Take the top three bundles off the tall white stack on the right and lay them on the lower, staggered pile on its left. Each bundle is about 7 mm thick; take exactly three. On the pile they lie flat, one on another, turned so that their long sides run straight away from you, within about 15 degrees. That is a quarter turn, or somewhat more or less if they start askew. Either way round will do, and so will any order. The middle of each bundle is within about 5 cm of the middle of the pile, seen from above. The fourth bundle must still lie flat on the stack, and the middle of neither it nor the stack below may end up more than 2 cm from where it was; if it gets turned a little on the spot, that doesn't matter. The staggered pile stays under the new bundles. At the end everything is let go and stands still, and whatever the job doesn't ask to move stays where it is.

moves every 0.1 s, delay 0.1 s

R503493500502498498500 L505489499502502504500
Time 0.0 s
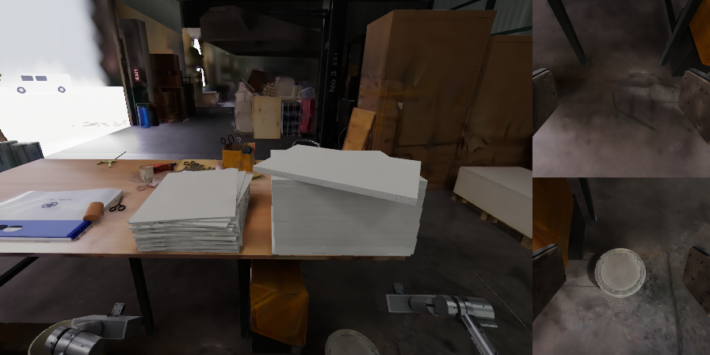C521 R607676415501570571600498500078e614633269 L393684399500569573600501499078e391635251 E500521

R506486500504495495500 L508477498505504508500
R509478499507493492500 L513466495508507511500
R511473499509491490500 L517458493510509514500
R513468498510489488500 L523449492512511518500
R515463498511488487500 L526444491514512520500
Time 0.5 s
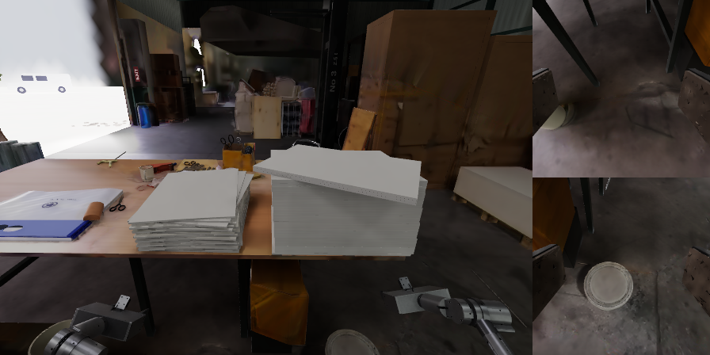C521 R612663415500559581598482513078e622633264 L402665397497556582595527486078e391634245 E500521

R516462498512488487500 L528443490514513520494
R516463497512488486500 L528443489513512520494
R516463497512488486495 L530443489513512520500
R516463497511488486495 L531444488513512520500
R516463497511488486500 L532445488513512519500
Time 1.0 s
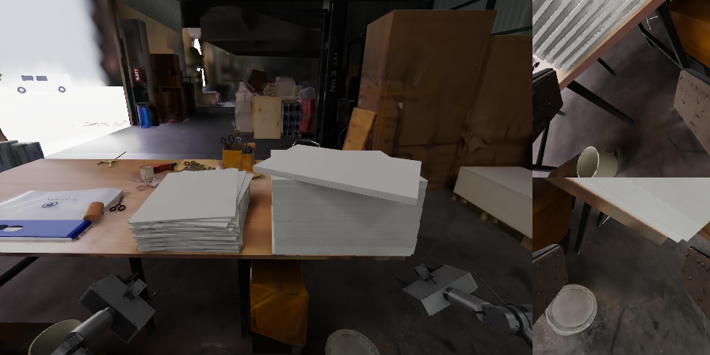C521 R620642414493539592585454526074e645625256 L420635391501534594572565476072e389633238 E500521

R516462497512487486500 L534445488513512518500
R516463497512487486500 L536447487512511518495
R517463497511488486500 L537448487512510518495
R516463497511488486495 L540449487512510517500
R516463497512487486495 L542451486511511516500
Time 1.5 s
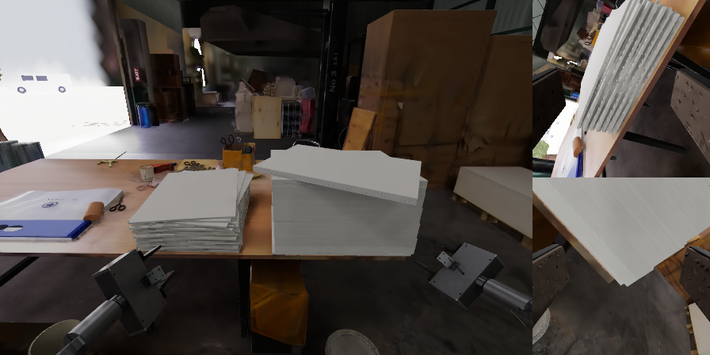C521 R627621412478520595563428530072e675600255 L441608385514515598539590480068e383632242 E500521

R517462497512488486500 L544453485511510515500
R517462497511488485500 L546455484511509514500
R516461498512487485500 L550459483509508512495
R517461498512488485500 L552462483508507511495
R517461498512488485495 L554467482507506509500
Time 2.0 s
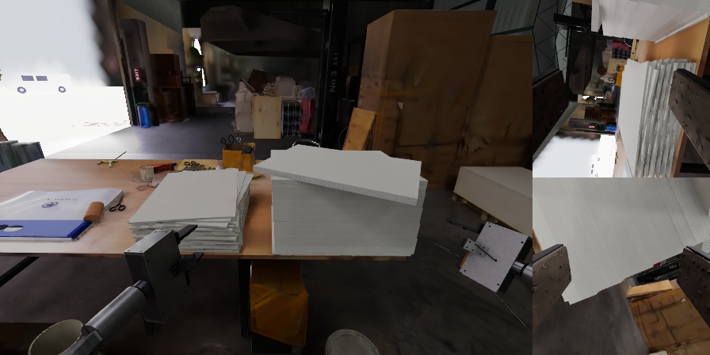C521 R634601410459507591536410523070e694562262 L467588376529505596509599492064e384632257 E500521

R517460498513488485495 L556470481507506507500
R517460498513488485500 L558477480505504505500
R516461497512488486500 L559482480504503503500
R514467498510490488500 L551487482502502501500
R512473499508492490500 L541490485
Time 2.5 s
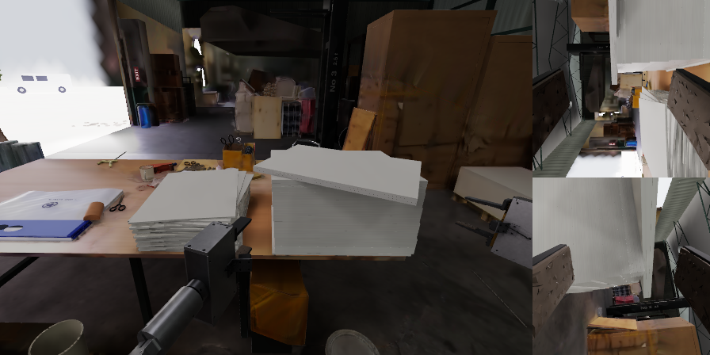C521 R641582408440500580509401506067e696545265 L498579366535502593499600498063e401633270 E500521

R510480499506494492500 L529493490
R507486499505496494500 L520495493
R505492500502499497500 L509495496e505498508
R503497501 L501495499e498498508
R502499501 L499495501
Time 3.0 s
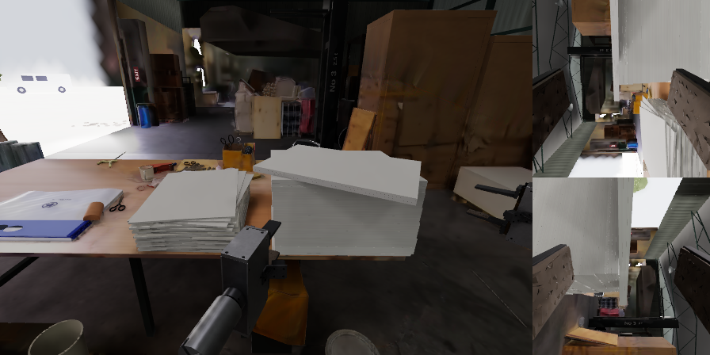C521 R644576408435500576501400500067e695542266 L508578362536501593499600499063e411632272 E500521

R502499500 L498496501
R502499500 L498497500
R502499501 L498497500
L499498501
L499498500
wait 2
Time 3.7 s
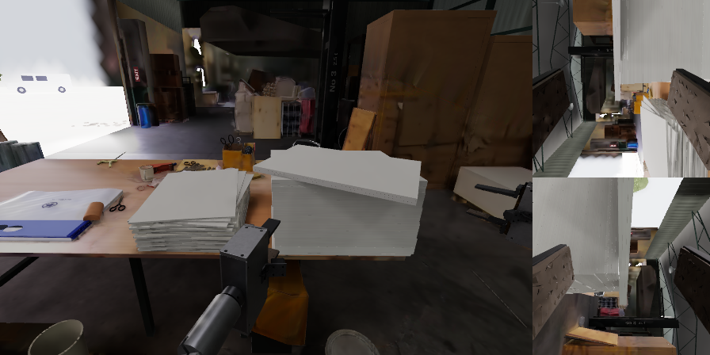C521 R644576408435500576500400500067e695542267 L508577363536501593499600499063e411632273 E500521

hold
B505502505
B509504509
B514506513
B516508514
B517508515
B517508516
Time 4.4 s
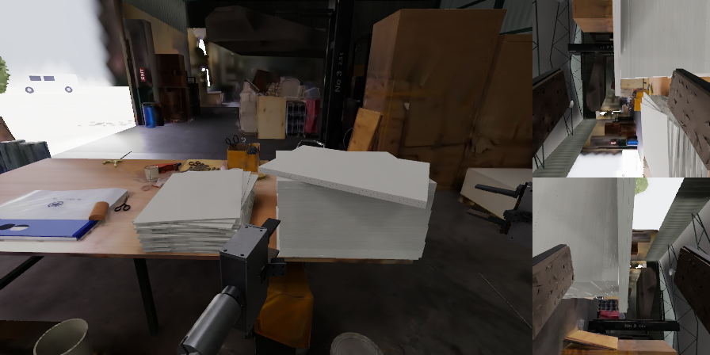C521 R643578407438500578500400500067e689544263 L505579367539501592499600499063e406634281 E500521

B517508516
B517508516
B516508516
B512506511
B507504507
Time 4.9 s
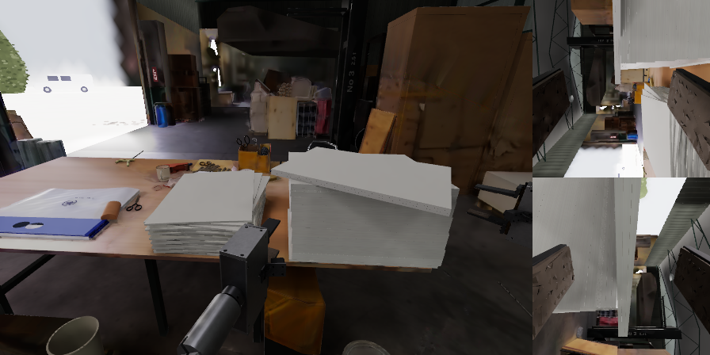C521 R640574408436500577500400500067e691540263 L504575364537501593499600499063e407630275 E500521

hold
hold
hold
hold
hold
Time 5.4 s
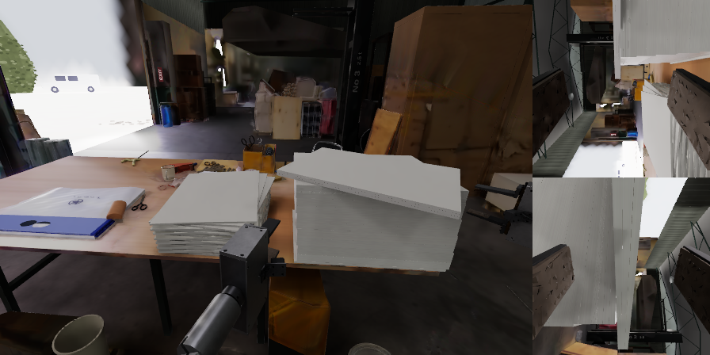C521 R640574407436500577500400500067e690541265 L503576363537501593499600499063e406630276 E500521

R496500498500497500500 L510500507501502500500
R492499497500494500500 L519500513501504500500
R487499496501491500500 L529499520500506500500
R484499495501488500500 L537498526500508500500e509487536
R480499494500486500500 L546497531501510500500e510482545
R478498493500484500500 L551496535501511501500
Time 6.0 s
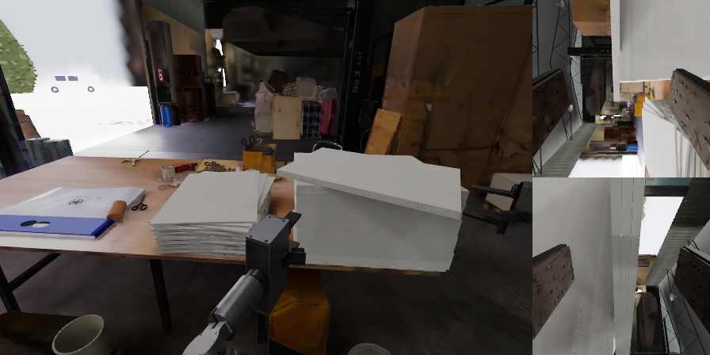C521 R633574404423500563500400500067e689546270 L520576375548501588499600500063e411625288 E500521

R477498493501483500500 L553496536500511500500
R477498493501484500500 L553495535501511500500
R480499494500486500500 L545495530501509500500e514473536
R483499495500489500500 L537495525501507500500e511475531
R488499497501492500500 L527496517501506500500
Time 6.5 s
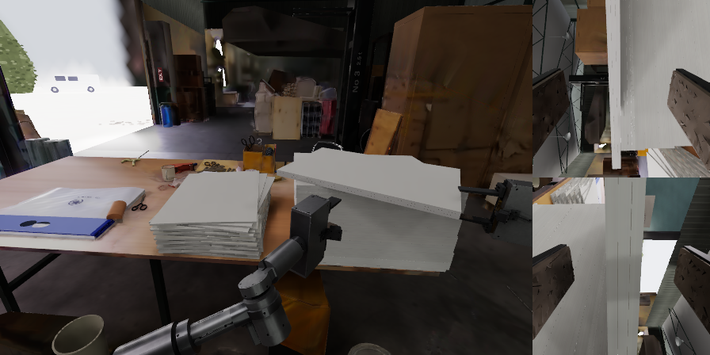C521 R622574400408500540500400500067e686553281 L546576393563501578499600500063e418614306 E500521

R492499498501494500500 L518497512500504500500
R496500499 L509498506
L502498501
hold
hold
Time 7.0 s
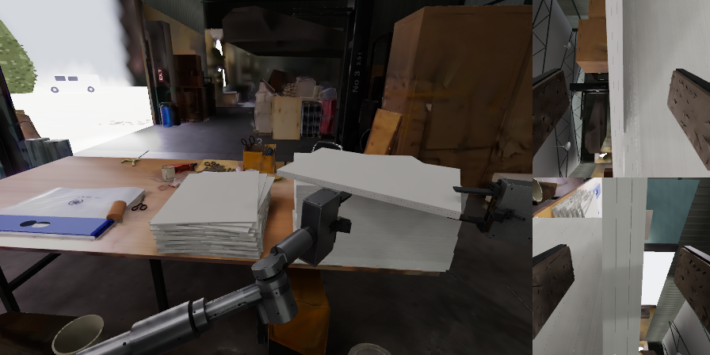C521 R620574400406499535500400499067e685556284 L550575396565501576498600500063e421609312 E500521

B505499497
B510497494
B514496492
B516495490
B517494489
B517494489
B517493489
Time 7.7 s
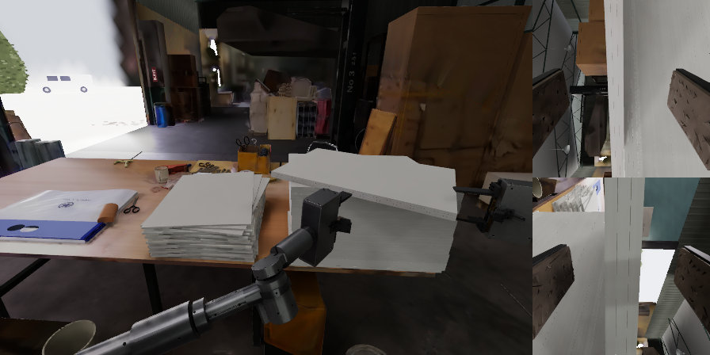C521 R621573397407499537500400499067e683555281 L551575395567501574498600500063e420609312 E500521

B516493489
B516493489
B516494489
B516494488
B517494488
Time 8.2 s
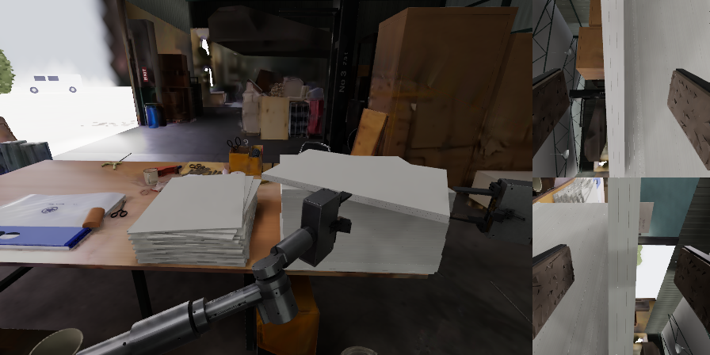C520 R620577400407499536500400499067e683560284 L550579397566501575498600500063e419613313 E500521

B517494489
B512495492
B508497495
hold
hold
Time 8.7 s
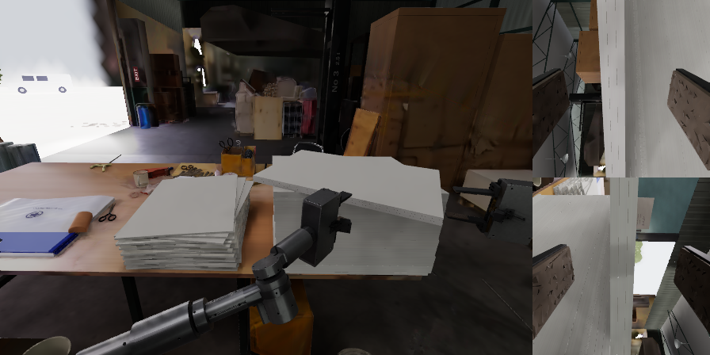C521 R622572401406499535500400499067e686554286 L552573397565501576498600500063e423607312 E500521

hold
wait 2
R488500505500500500495 L508499509
R476500509499500500495 L516498519
R467500511499500500493 L522496525500500500492
R463500514500500500494 L526494528500500499492
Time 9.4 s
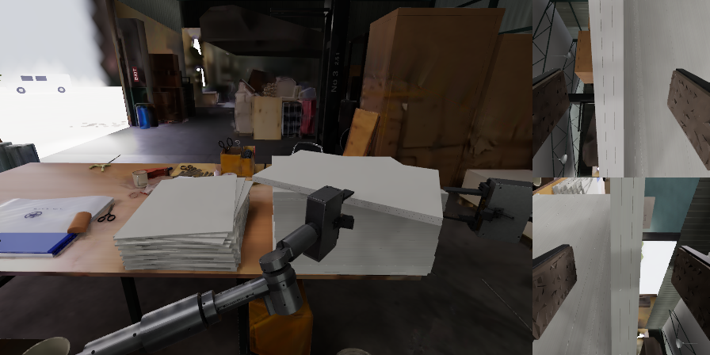C521 R613573404406500535500400500059e685555288 L557574404565501576499600499058e427603314 E500521

R468500512500500501489 L522495523501500499490
R475499509500500501490 L518496517501500500492e513478513
R486499505500500500460 L511497510500500500460e505482512
R494500502500500500460 L504496505501500501460
R498500501500500500470 L502499501500500500470
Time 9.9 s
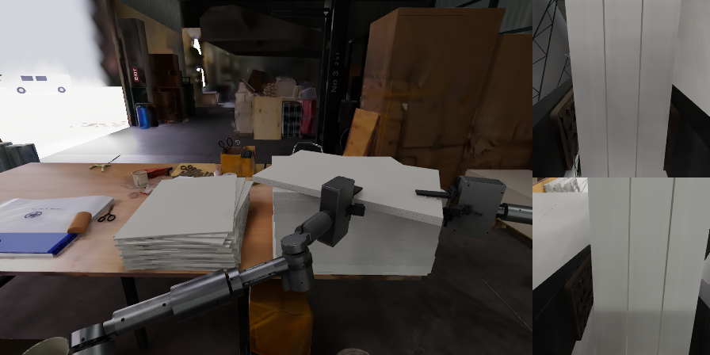C521 R602572408406500535500400500020e683558292 L564572413565501576500600500020e434594319 E500521

R499499500500500500481 L501500500500500500480
R499500500500500500481 L500499500500500500480
R500500500500500500481 L500499500500500500480
R500498500 L500498500
R499497500 L500498500
R499494500501500500490 L501494500501500500490
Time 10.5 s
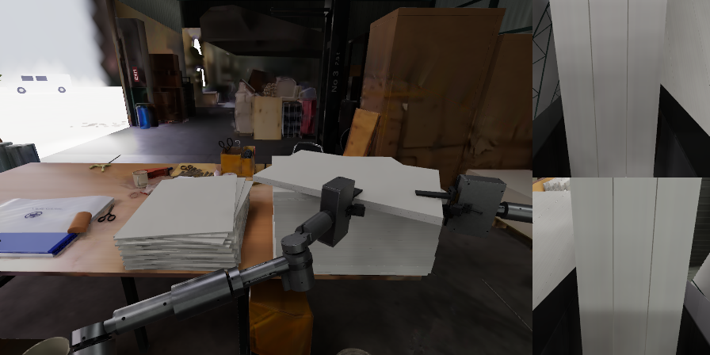C521 R602572408406500535500400500020e683557291 L564572413565501576499600500020e433594320 E500521

R500492500 L500492500
R492491497501502501490 L493490500502502501490e486494510
R485488495502504501490 L486488499502504501490e477495513
R476490491503507500490 L476489501502507501490
R468491488503509500490 L470491501503509501490
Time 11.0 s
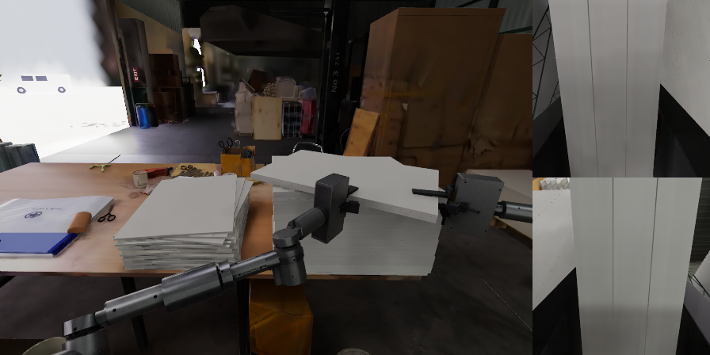C521 R596570406409500542501400502020e685555287 L559570413569502572500600498020e423592324 E500521

R460494486503510500490 L461495501503510501490
R453496485503512499490 L454496502502512501490
R450497484502513499490 L453498503502513501490
R450497486502513499490 L453497505502512501490
R449497487502512499490 L453497505502512501490
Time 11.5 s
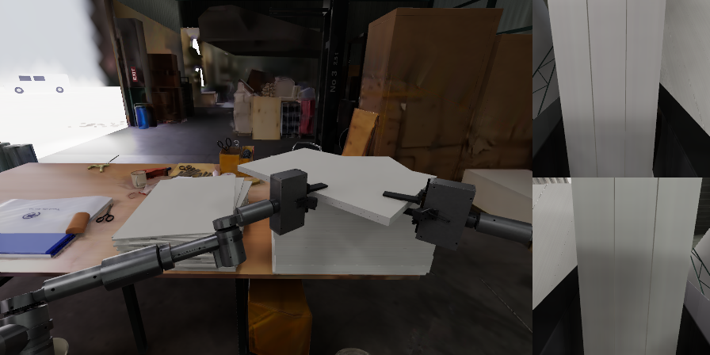C521 R571569399421500561501400501020e686555283 L536569414583501555500600499020e394586330 E500521

R447497487503512499490 L453497505503513501490
R446496489503512499490 L454496506503513501490
R446496490502512499490 L455496507503513501490
R445495491502512499490 L456495507503513500490
R444495492502511499490 L456496508503512500490
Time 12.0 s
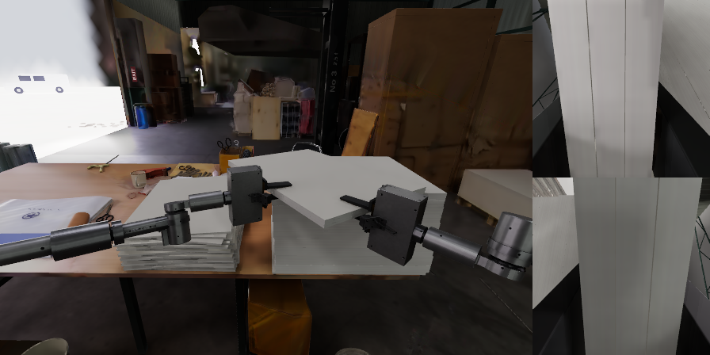C521 R543569393438500579501400501021e674570298 L513569417594500533500600499020e372572332 E500521

R452495494502509499490 L463496507503510501490
R460495495502508499490 L470495506503509501490
R471500497501506499490 L479499505502507500490
R479505497501504499490 L486504503501504500490
R490508499500502499490 L493507501
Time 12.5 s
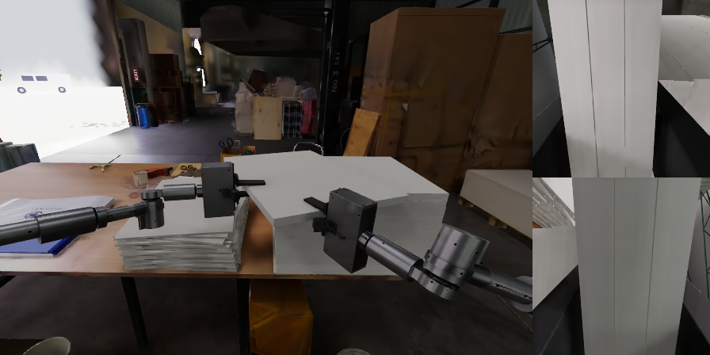C521 R525570392450500587501400501020e653586314 L498570419598501518499600500020e368566333 E500521

R496509499 L498509500500501500490
R499506500500500500536 L500506501500500500535
R500504500499500500536 L500503500500500500535
R501502500499500500523 L500501500500500500522
hold
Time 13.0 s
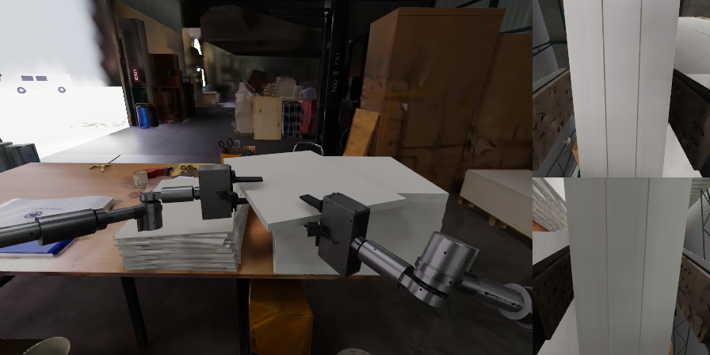C521 R524572392451500587500400500055e651589314 L498572419598500518500600500054e367567332 E500521

hold
hold
R506500502500499500500 L501500492500497500500
R513500505500497500500 L501500484500493500500
R522500509500496500500 L502501474500489500500
R529500511500495500500 L502501468499486500500
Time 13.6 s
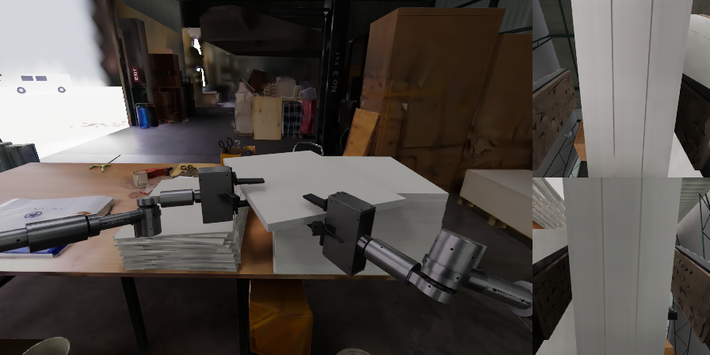C521 R528572393447500585500400500055e658585310 L499571413596500527500600501054e362572327 E500521

R534501512500495500500 L501502464499484500500
R536501513500495500500 L502503462500482500500
R536501514500494499500 L503503462499481500500
R536501514500494499500 L503502464499480499500
R536500513500494500500 L503502469499478499500
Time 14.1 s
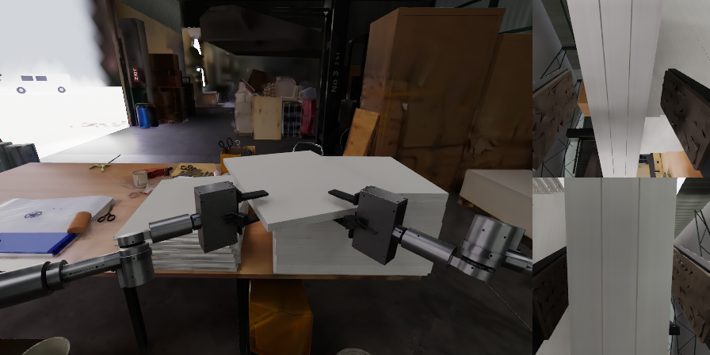C521 R546571400437499578501400500055e675571299 L501571393581500559499600501054e361592313 E500521

R536500513500494500500 L505502472499477499500
R536501513500494500500 L506501479499476499500
R536501513500494500500 L507500484499475499500
R536501513500494500500 L507500493500474500500
R535500513500494499500 L508499500500474500500
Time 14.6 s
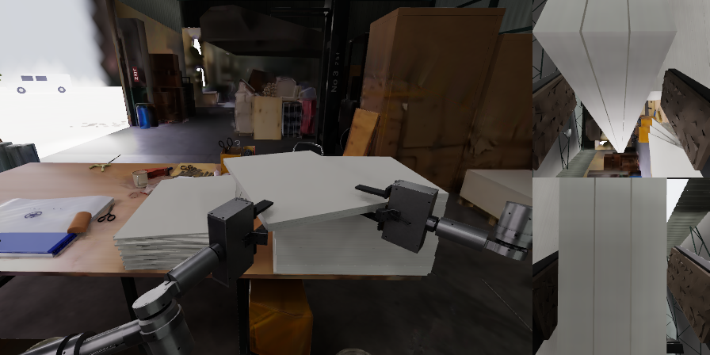C521 R565571407428499569501400499055e683560290 L503573384545501589498600500054e388614303 E500521

R529500511500495499490 L508498503500479499491
R523499509500496500490 L507497503500484499491
R515500505500498500481 L504498503500489500481
R509500503500499500483 L503499502500494500483
R504500501500499500465 L501498500500497499465
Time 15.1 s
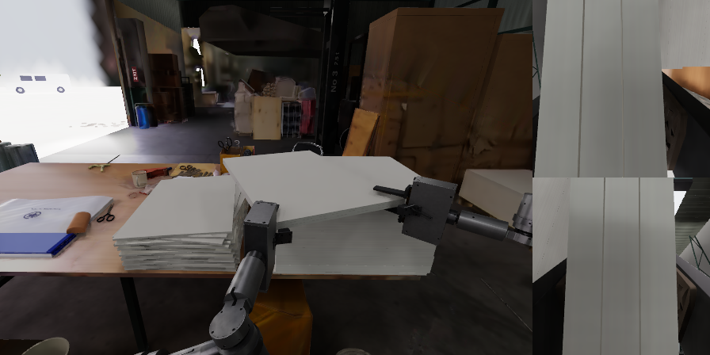C521 R575571411423499564501400500032e685555288 L505573386518501598499600500031e412616302 E500521

R501499500500500500468 L501498500500499499469
R500498500500500500481 L501498500500500501481
R500498500500500500481 L500497500500500501480
R500496500501500501481 L499495500501500501480
R500493500 L500493500
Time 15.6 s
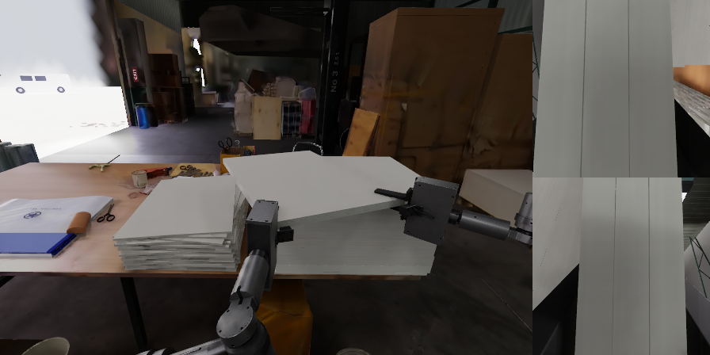C521 R576572411424500564500400500020e685555288 L505572386517501598499600500020e413616303 E500521

R499491499502500500490 L500490500502500501490
R500487500503500501490 L499487500503500501490
R500485500 L499485500503500501490
R499482500503499500490 L500482500503500502490
R499482500 L500481500503500502490
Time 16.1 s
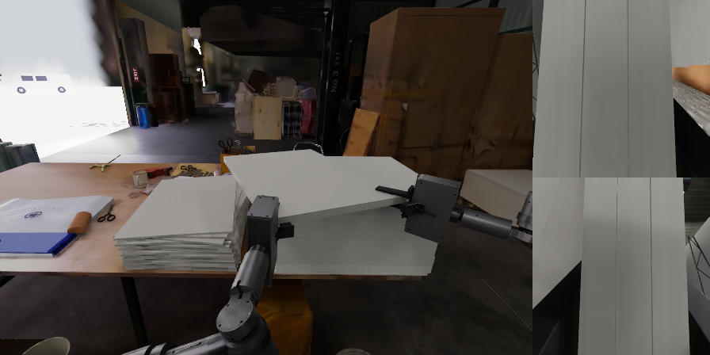C521 R577568411424498565502400499021e686554287 L506568386517500598499600500020e414614304 E500521

R499484499 L500483499
R499488499 L500488499
R499492500 L500491499
R499495500 L499494500
R499496499 L500495500
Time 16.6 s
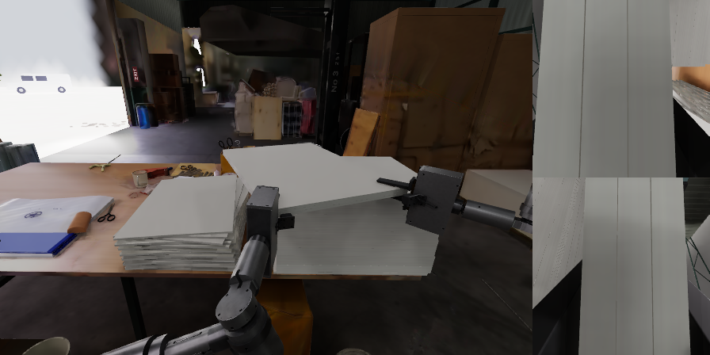C521 R577564411424497564502400498021e686552287 L505564386517499598499600501020e416613306 E500521

R499497499 L500495499
R500497500 L500496499
R499496499 L500496499
R499496499 L500496499
R499498500 L500496500
L500498500
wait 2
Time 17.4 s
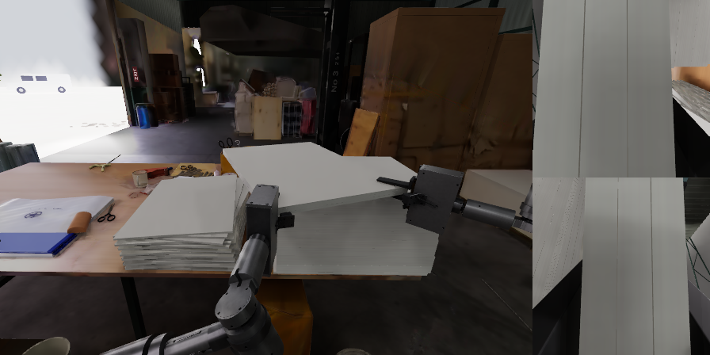C521 R577563411424497564502400498021e685552288 L505563386518499598499600501020e414613306 E500521

hold
R494500500501501500490 L492499502
R487500500 L485499503500501501490
R479500501500502500490 L477500505500502500490
R473500501500503500490 L471501507500502500490
R466499501500503499490 L463503510499503500490
R461500501500504499490 L457503511499504500490
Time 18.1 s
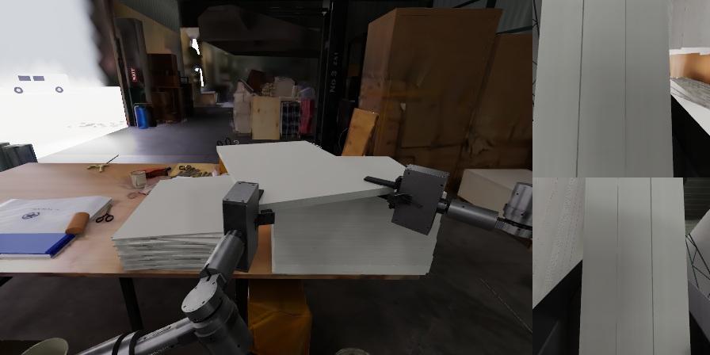C521 R564563411426497567502400498021e682555295 L492562389521498598499600502021e400615304 E500521

R454499501501504500490 L450503513500504500490
R449499501501504500490 L446502514500504500490
R447498501500505500490 L444503514499504500490
R446498501500504500490 L443503514499504500490
R446499501501504500490 L443503515499505500490
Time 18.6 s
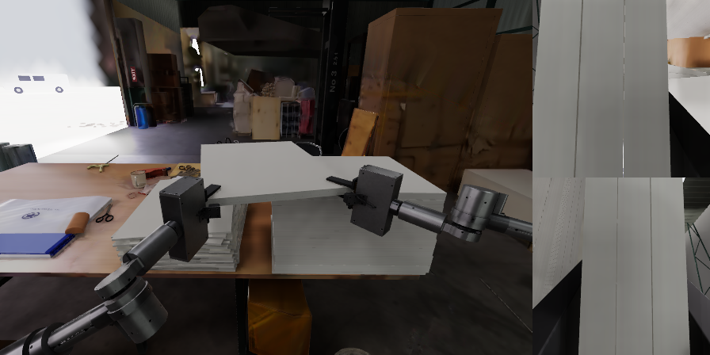C521 R538563412432497574502400498021e668563311 L464562396529498596499600503021e370613296 E500521

R446499501501504500490e455532533 L444503515499505500490
R445499501501504499490e450537529 L443503515499504500490
R445499500500504500490 L443502515499504499490
R445499501500505500490 L443502515499504499490
R445498501501505500490e436535517 L442502515499504500490
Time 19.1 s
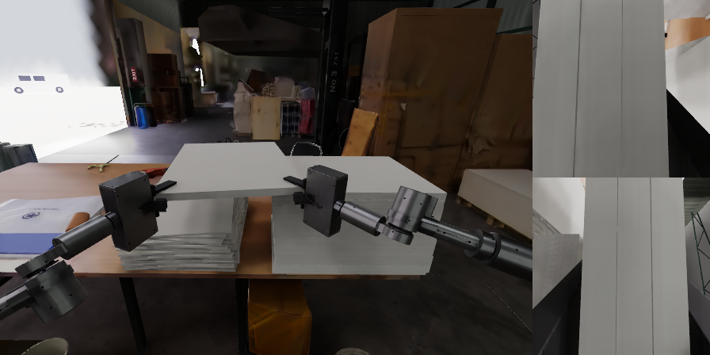C521 R509564413439498579502400499021e642578326 L434563404538498592500600502021e342602281 E500521

R445504501502504499490e433542507 L442508515499504500490
R445512501501504499490 L443514515499504499490
R446518500501504499490 L444522515499504499490
R448521501502504499490e433535486 L445526515499504499490
R453528500502504499490e437539476 L451532513499503498490
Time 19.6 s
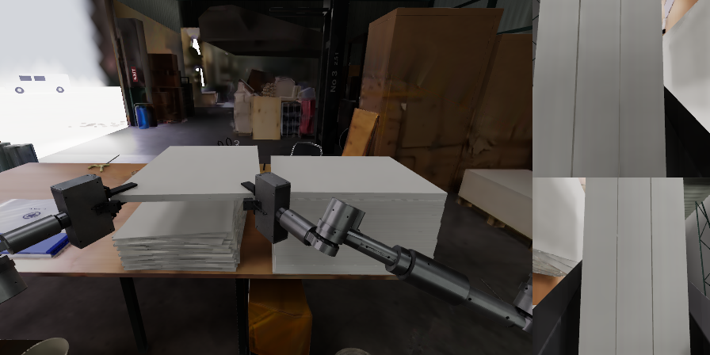C521 R480571415446498584501400498021e609594328 L405571411546497589500600503022e328593266 E500521

R459535499501504499490 L457536512500502498490
R467539499501503498490 L465542510500502498490
R473542499e463525470 L471545508500502498490
R481542500502501499490e469527466 L479546506
R487544499 L485545505
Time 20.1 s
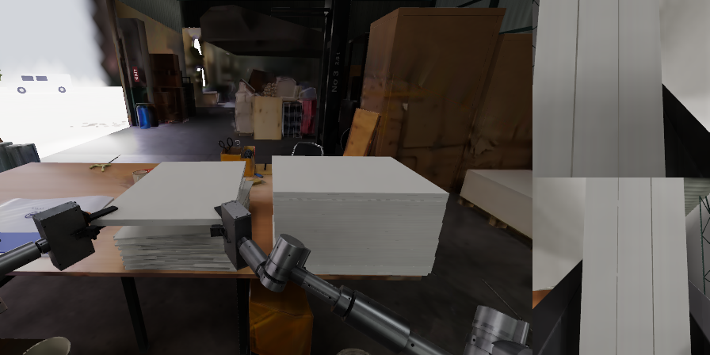C521 R464593415450498587500400497021e587608315 L389594415550496586501600504022e331598261 E500521

R493539498501501499490 L491540503
R498532499 L496535502500499497490
R499526499501500498490e492511483 L497528502499499498490
R500521499499500498490e492510484 L497523501498500499490
R500516498 L497517501498500499490
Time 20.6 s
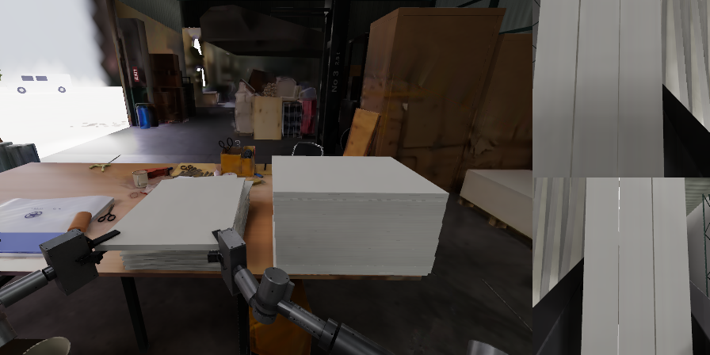C521 R463610415451499587498400498021e581614306 L388613416551497586502600503022e338606260 E500521

R499511499499500500490 L497511501497499498490
R500508499 L496508501497499498490
R500506499498500500490 L496507501498499497490
R500504499498500500536 L497505501498499497535
R499502499499500501536e495504492 L497503501498499498535
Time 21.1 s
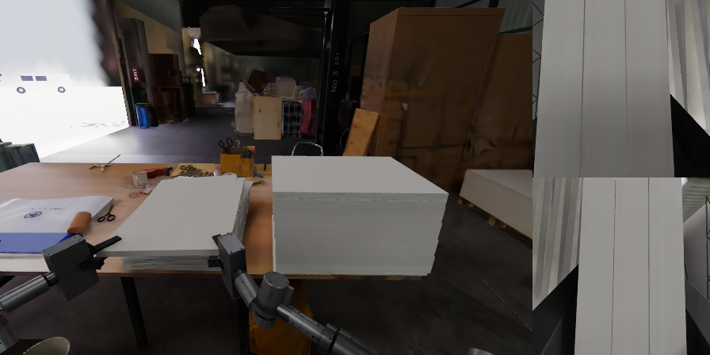C521 R463612415450501587495400498032e580615304 L388615416551497586499600504032e339606260 E500521

R500502500499500502523e494504491 L497502502497499495522
R500502499 L497502501497499495500
R501503499 L497501501497499496500
R500502499 L496501501497499496500
L498501501498500497500
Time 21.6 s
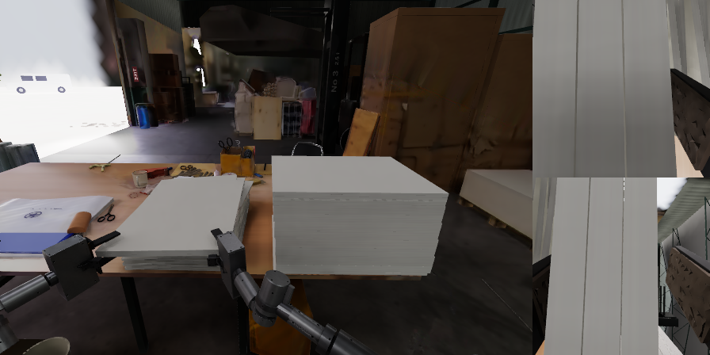C521 R462612415450500587497400498055e579616302 L387615416551497586501600502055e339606260 E500521

hold
hold
hold
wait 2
R500501490 L500500489
R500501479 L500501479
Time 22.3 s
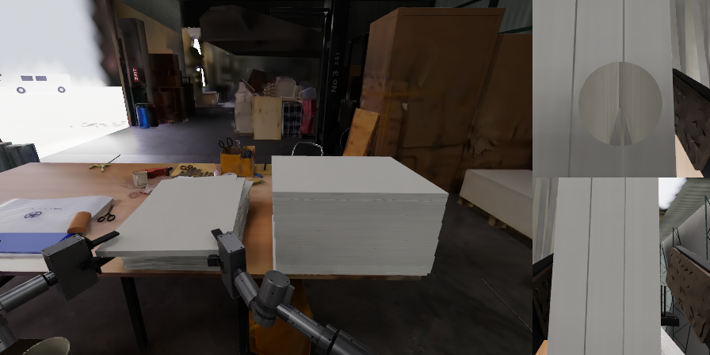C521 R463612414451500587498400499055e579617300 L387615415551497586503600501055e338606257 E500521

R500502469500500500488 L499504468500500500488
R500503461500500500488 L498504460500500500488
R500503465500500500488 L498504464499500500488
R500502473500500500490 L498504471499499500491
R500501484500500500461 L499503483500499500462
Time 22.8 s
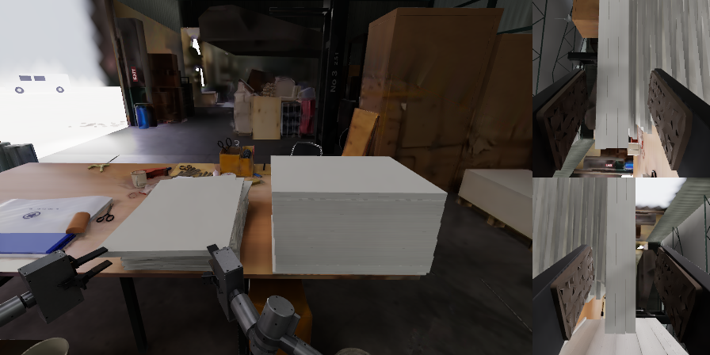C521 R463613397450500587498400498037e582622292 L387616397550497586503600501036e338605244 E500521

R500501492500500500463 L500501492500500500464
R500500497500500500483 L500500497500500500484
hold
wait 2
R500500506 L500501507
R500501513 L500501513
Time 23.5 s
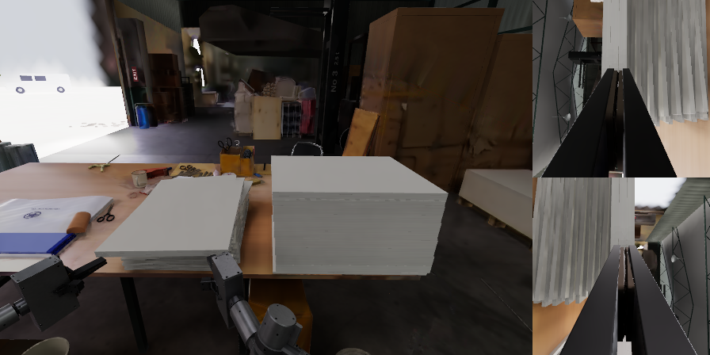C521 R462614395450500587498400499000e582623291 L386617396550497586503600501000e339605241 E500521

R500501513 L500500513
R500499511 L500499511
R500499512 L500499512
R500499514 L501499515
R500499514 L501498515
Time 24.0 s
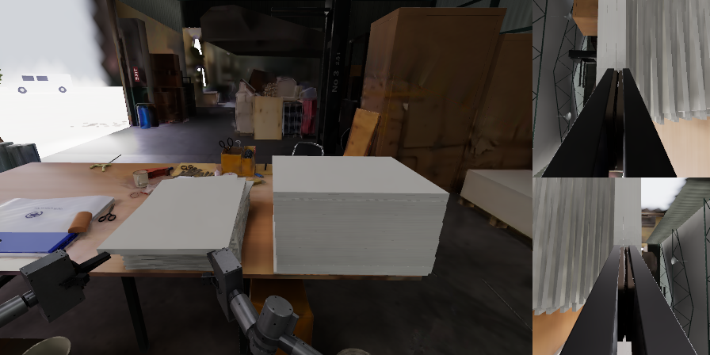C521 R462614402450500586497400498000e581621294 L386617403550497587503600501000e339606247 E500521

R501500515 L501499515
R501499515 L501499515
R501499515 L501499515
R501500515 L501499515
R501499515 L501499515
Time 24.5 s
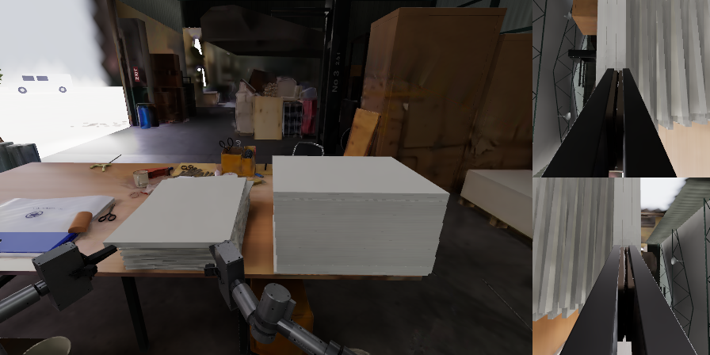C521 R462614409450500586497400498000e579618299 L386616411550497587503600501000e339607255 E500521

R501500515 L501499515
R500500515 L501499515
R501499515e492495503 L501499515
R500500500 L500500500
R500500500 L500500500 B500500500
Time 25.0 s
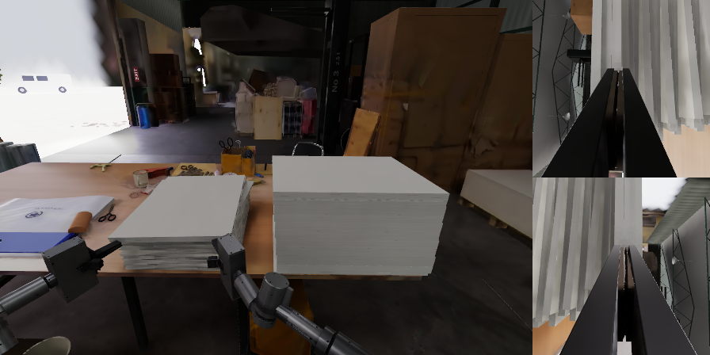C521 R463613416450500587498400498000e578616301 L387616416550497586503600501000e339607260 E500521

R500500503 L500502504
L501500503
hold
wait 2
R500501491 L500497492
R499502482 L500495483
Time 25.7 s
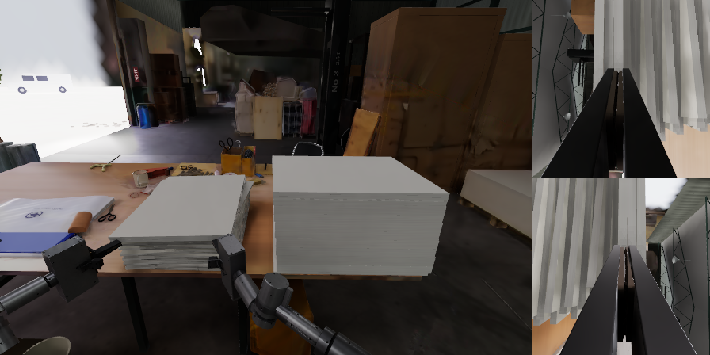C521 R463613415450499587498400498000e578617299 L387616416550497586503600502000e339606258 E500521

R500497473500500500531 L499494473500500500531
R500492465500500500531 L498492465499500500531
R500487470500500500540 L498488470499499500539
R500484477500500500524 L498485477500499500524
R500491489500500500506 L499492488500500500506
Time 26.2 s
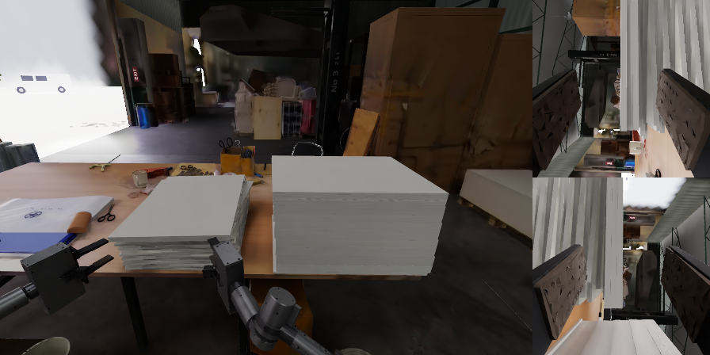C521 R462608400450499587498400498055e580621294 L387610401550497587504600501054e337604246 E500521

R500499498 L499499497
hold
hold
hold
hold
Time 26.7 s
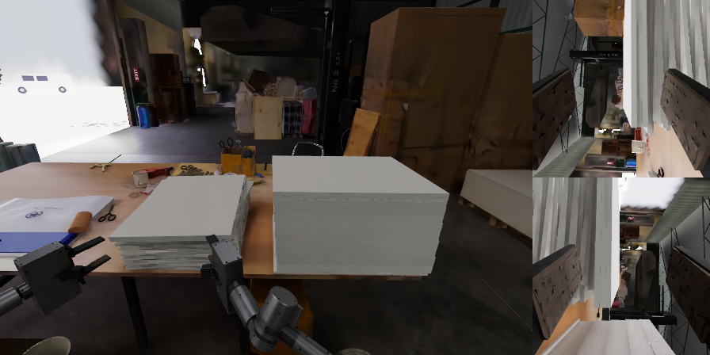C521 R462607400450499587498400498055e581622293 L386609400550497586504600501054e336603244 E500521

hold
hold
hold
hold
hold
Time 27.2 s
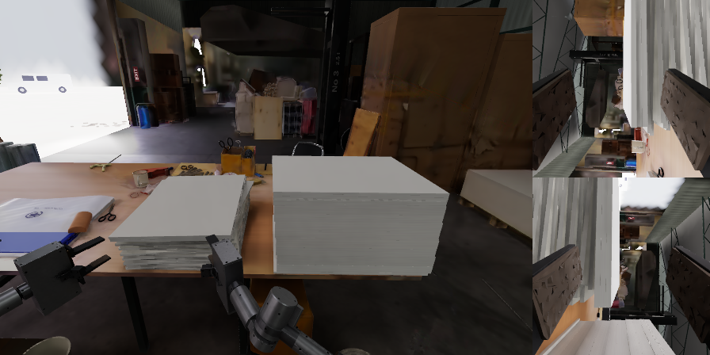C521 R462607400450499587498400498055e581622293 L386610400550497586504600501054e336603244 E500521

hold
hold
hold
hold
hold
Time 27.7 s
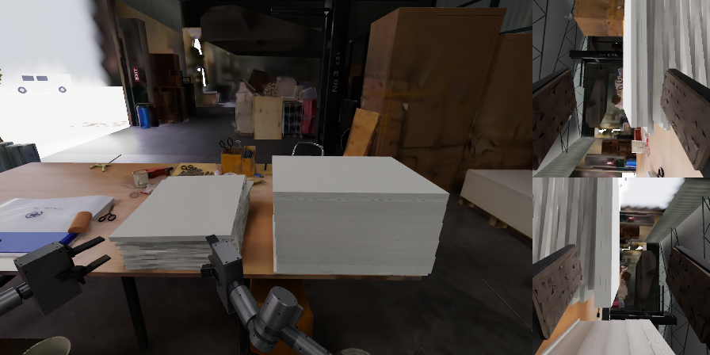C521 R462607400450499587498400498055e581622293 L386610400550497586504600501054e336603244 E500521

done
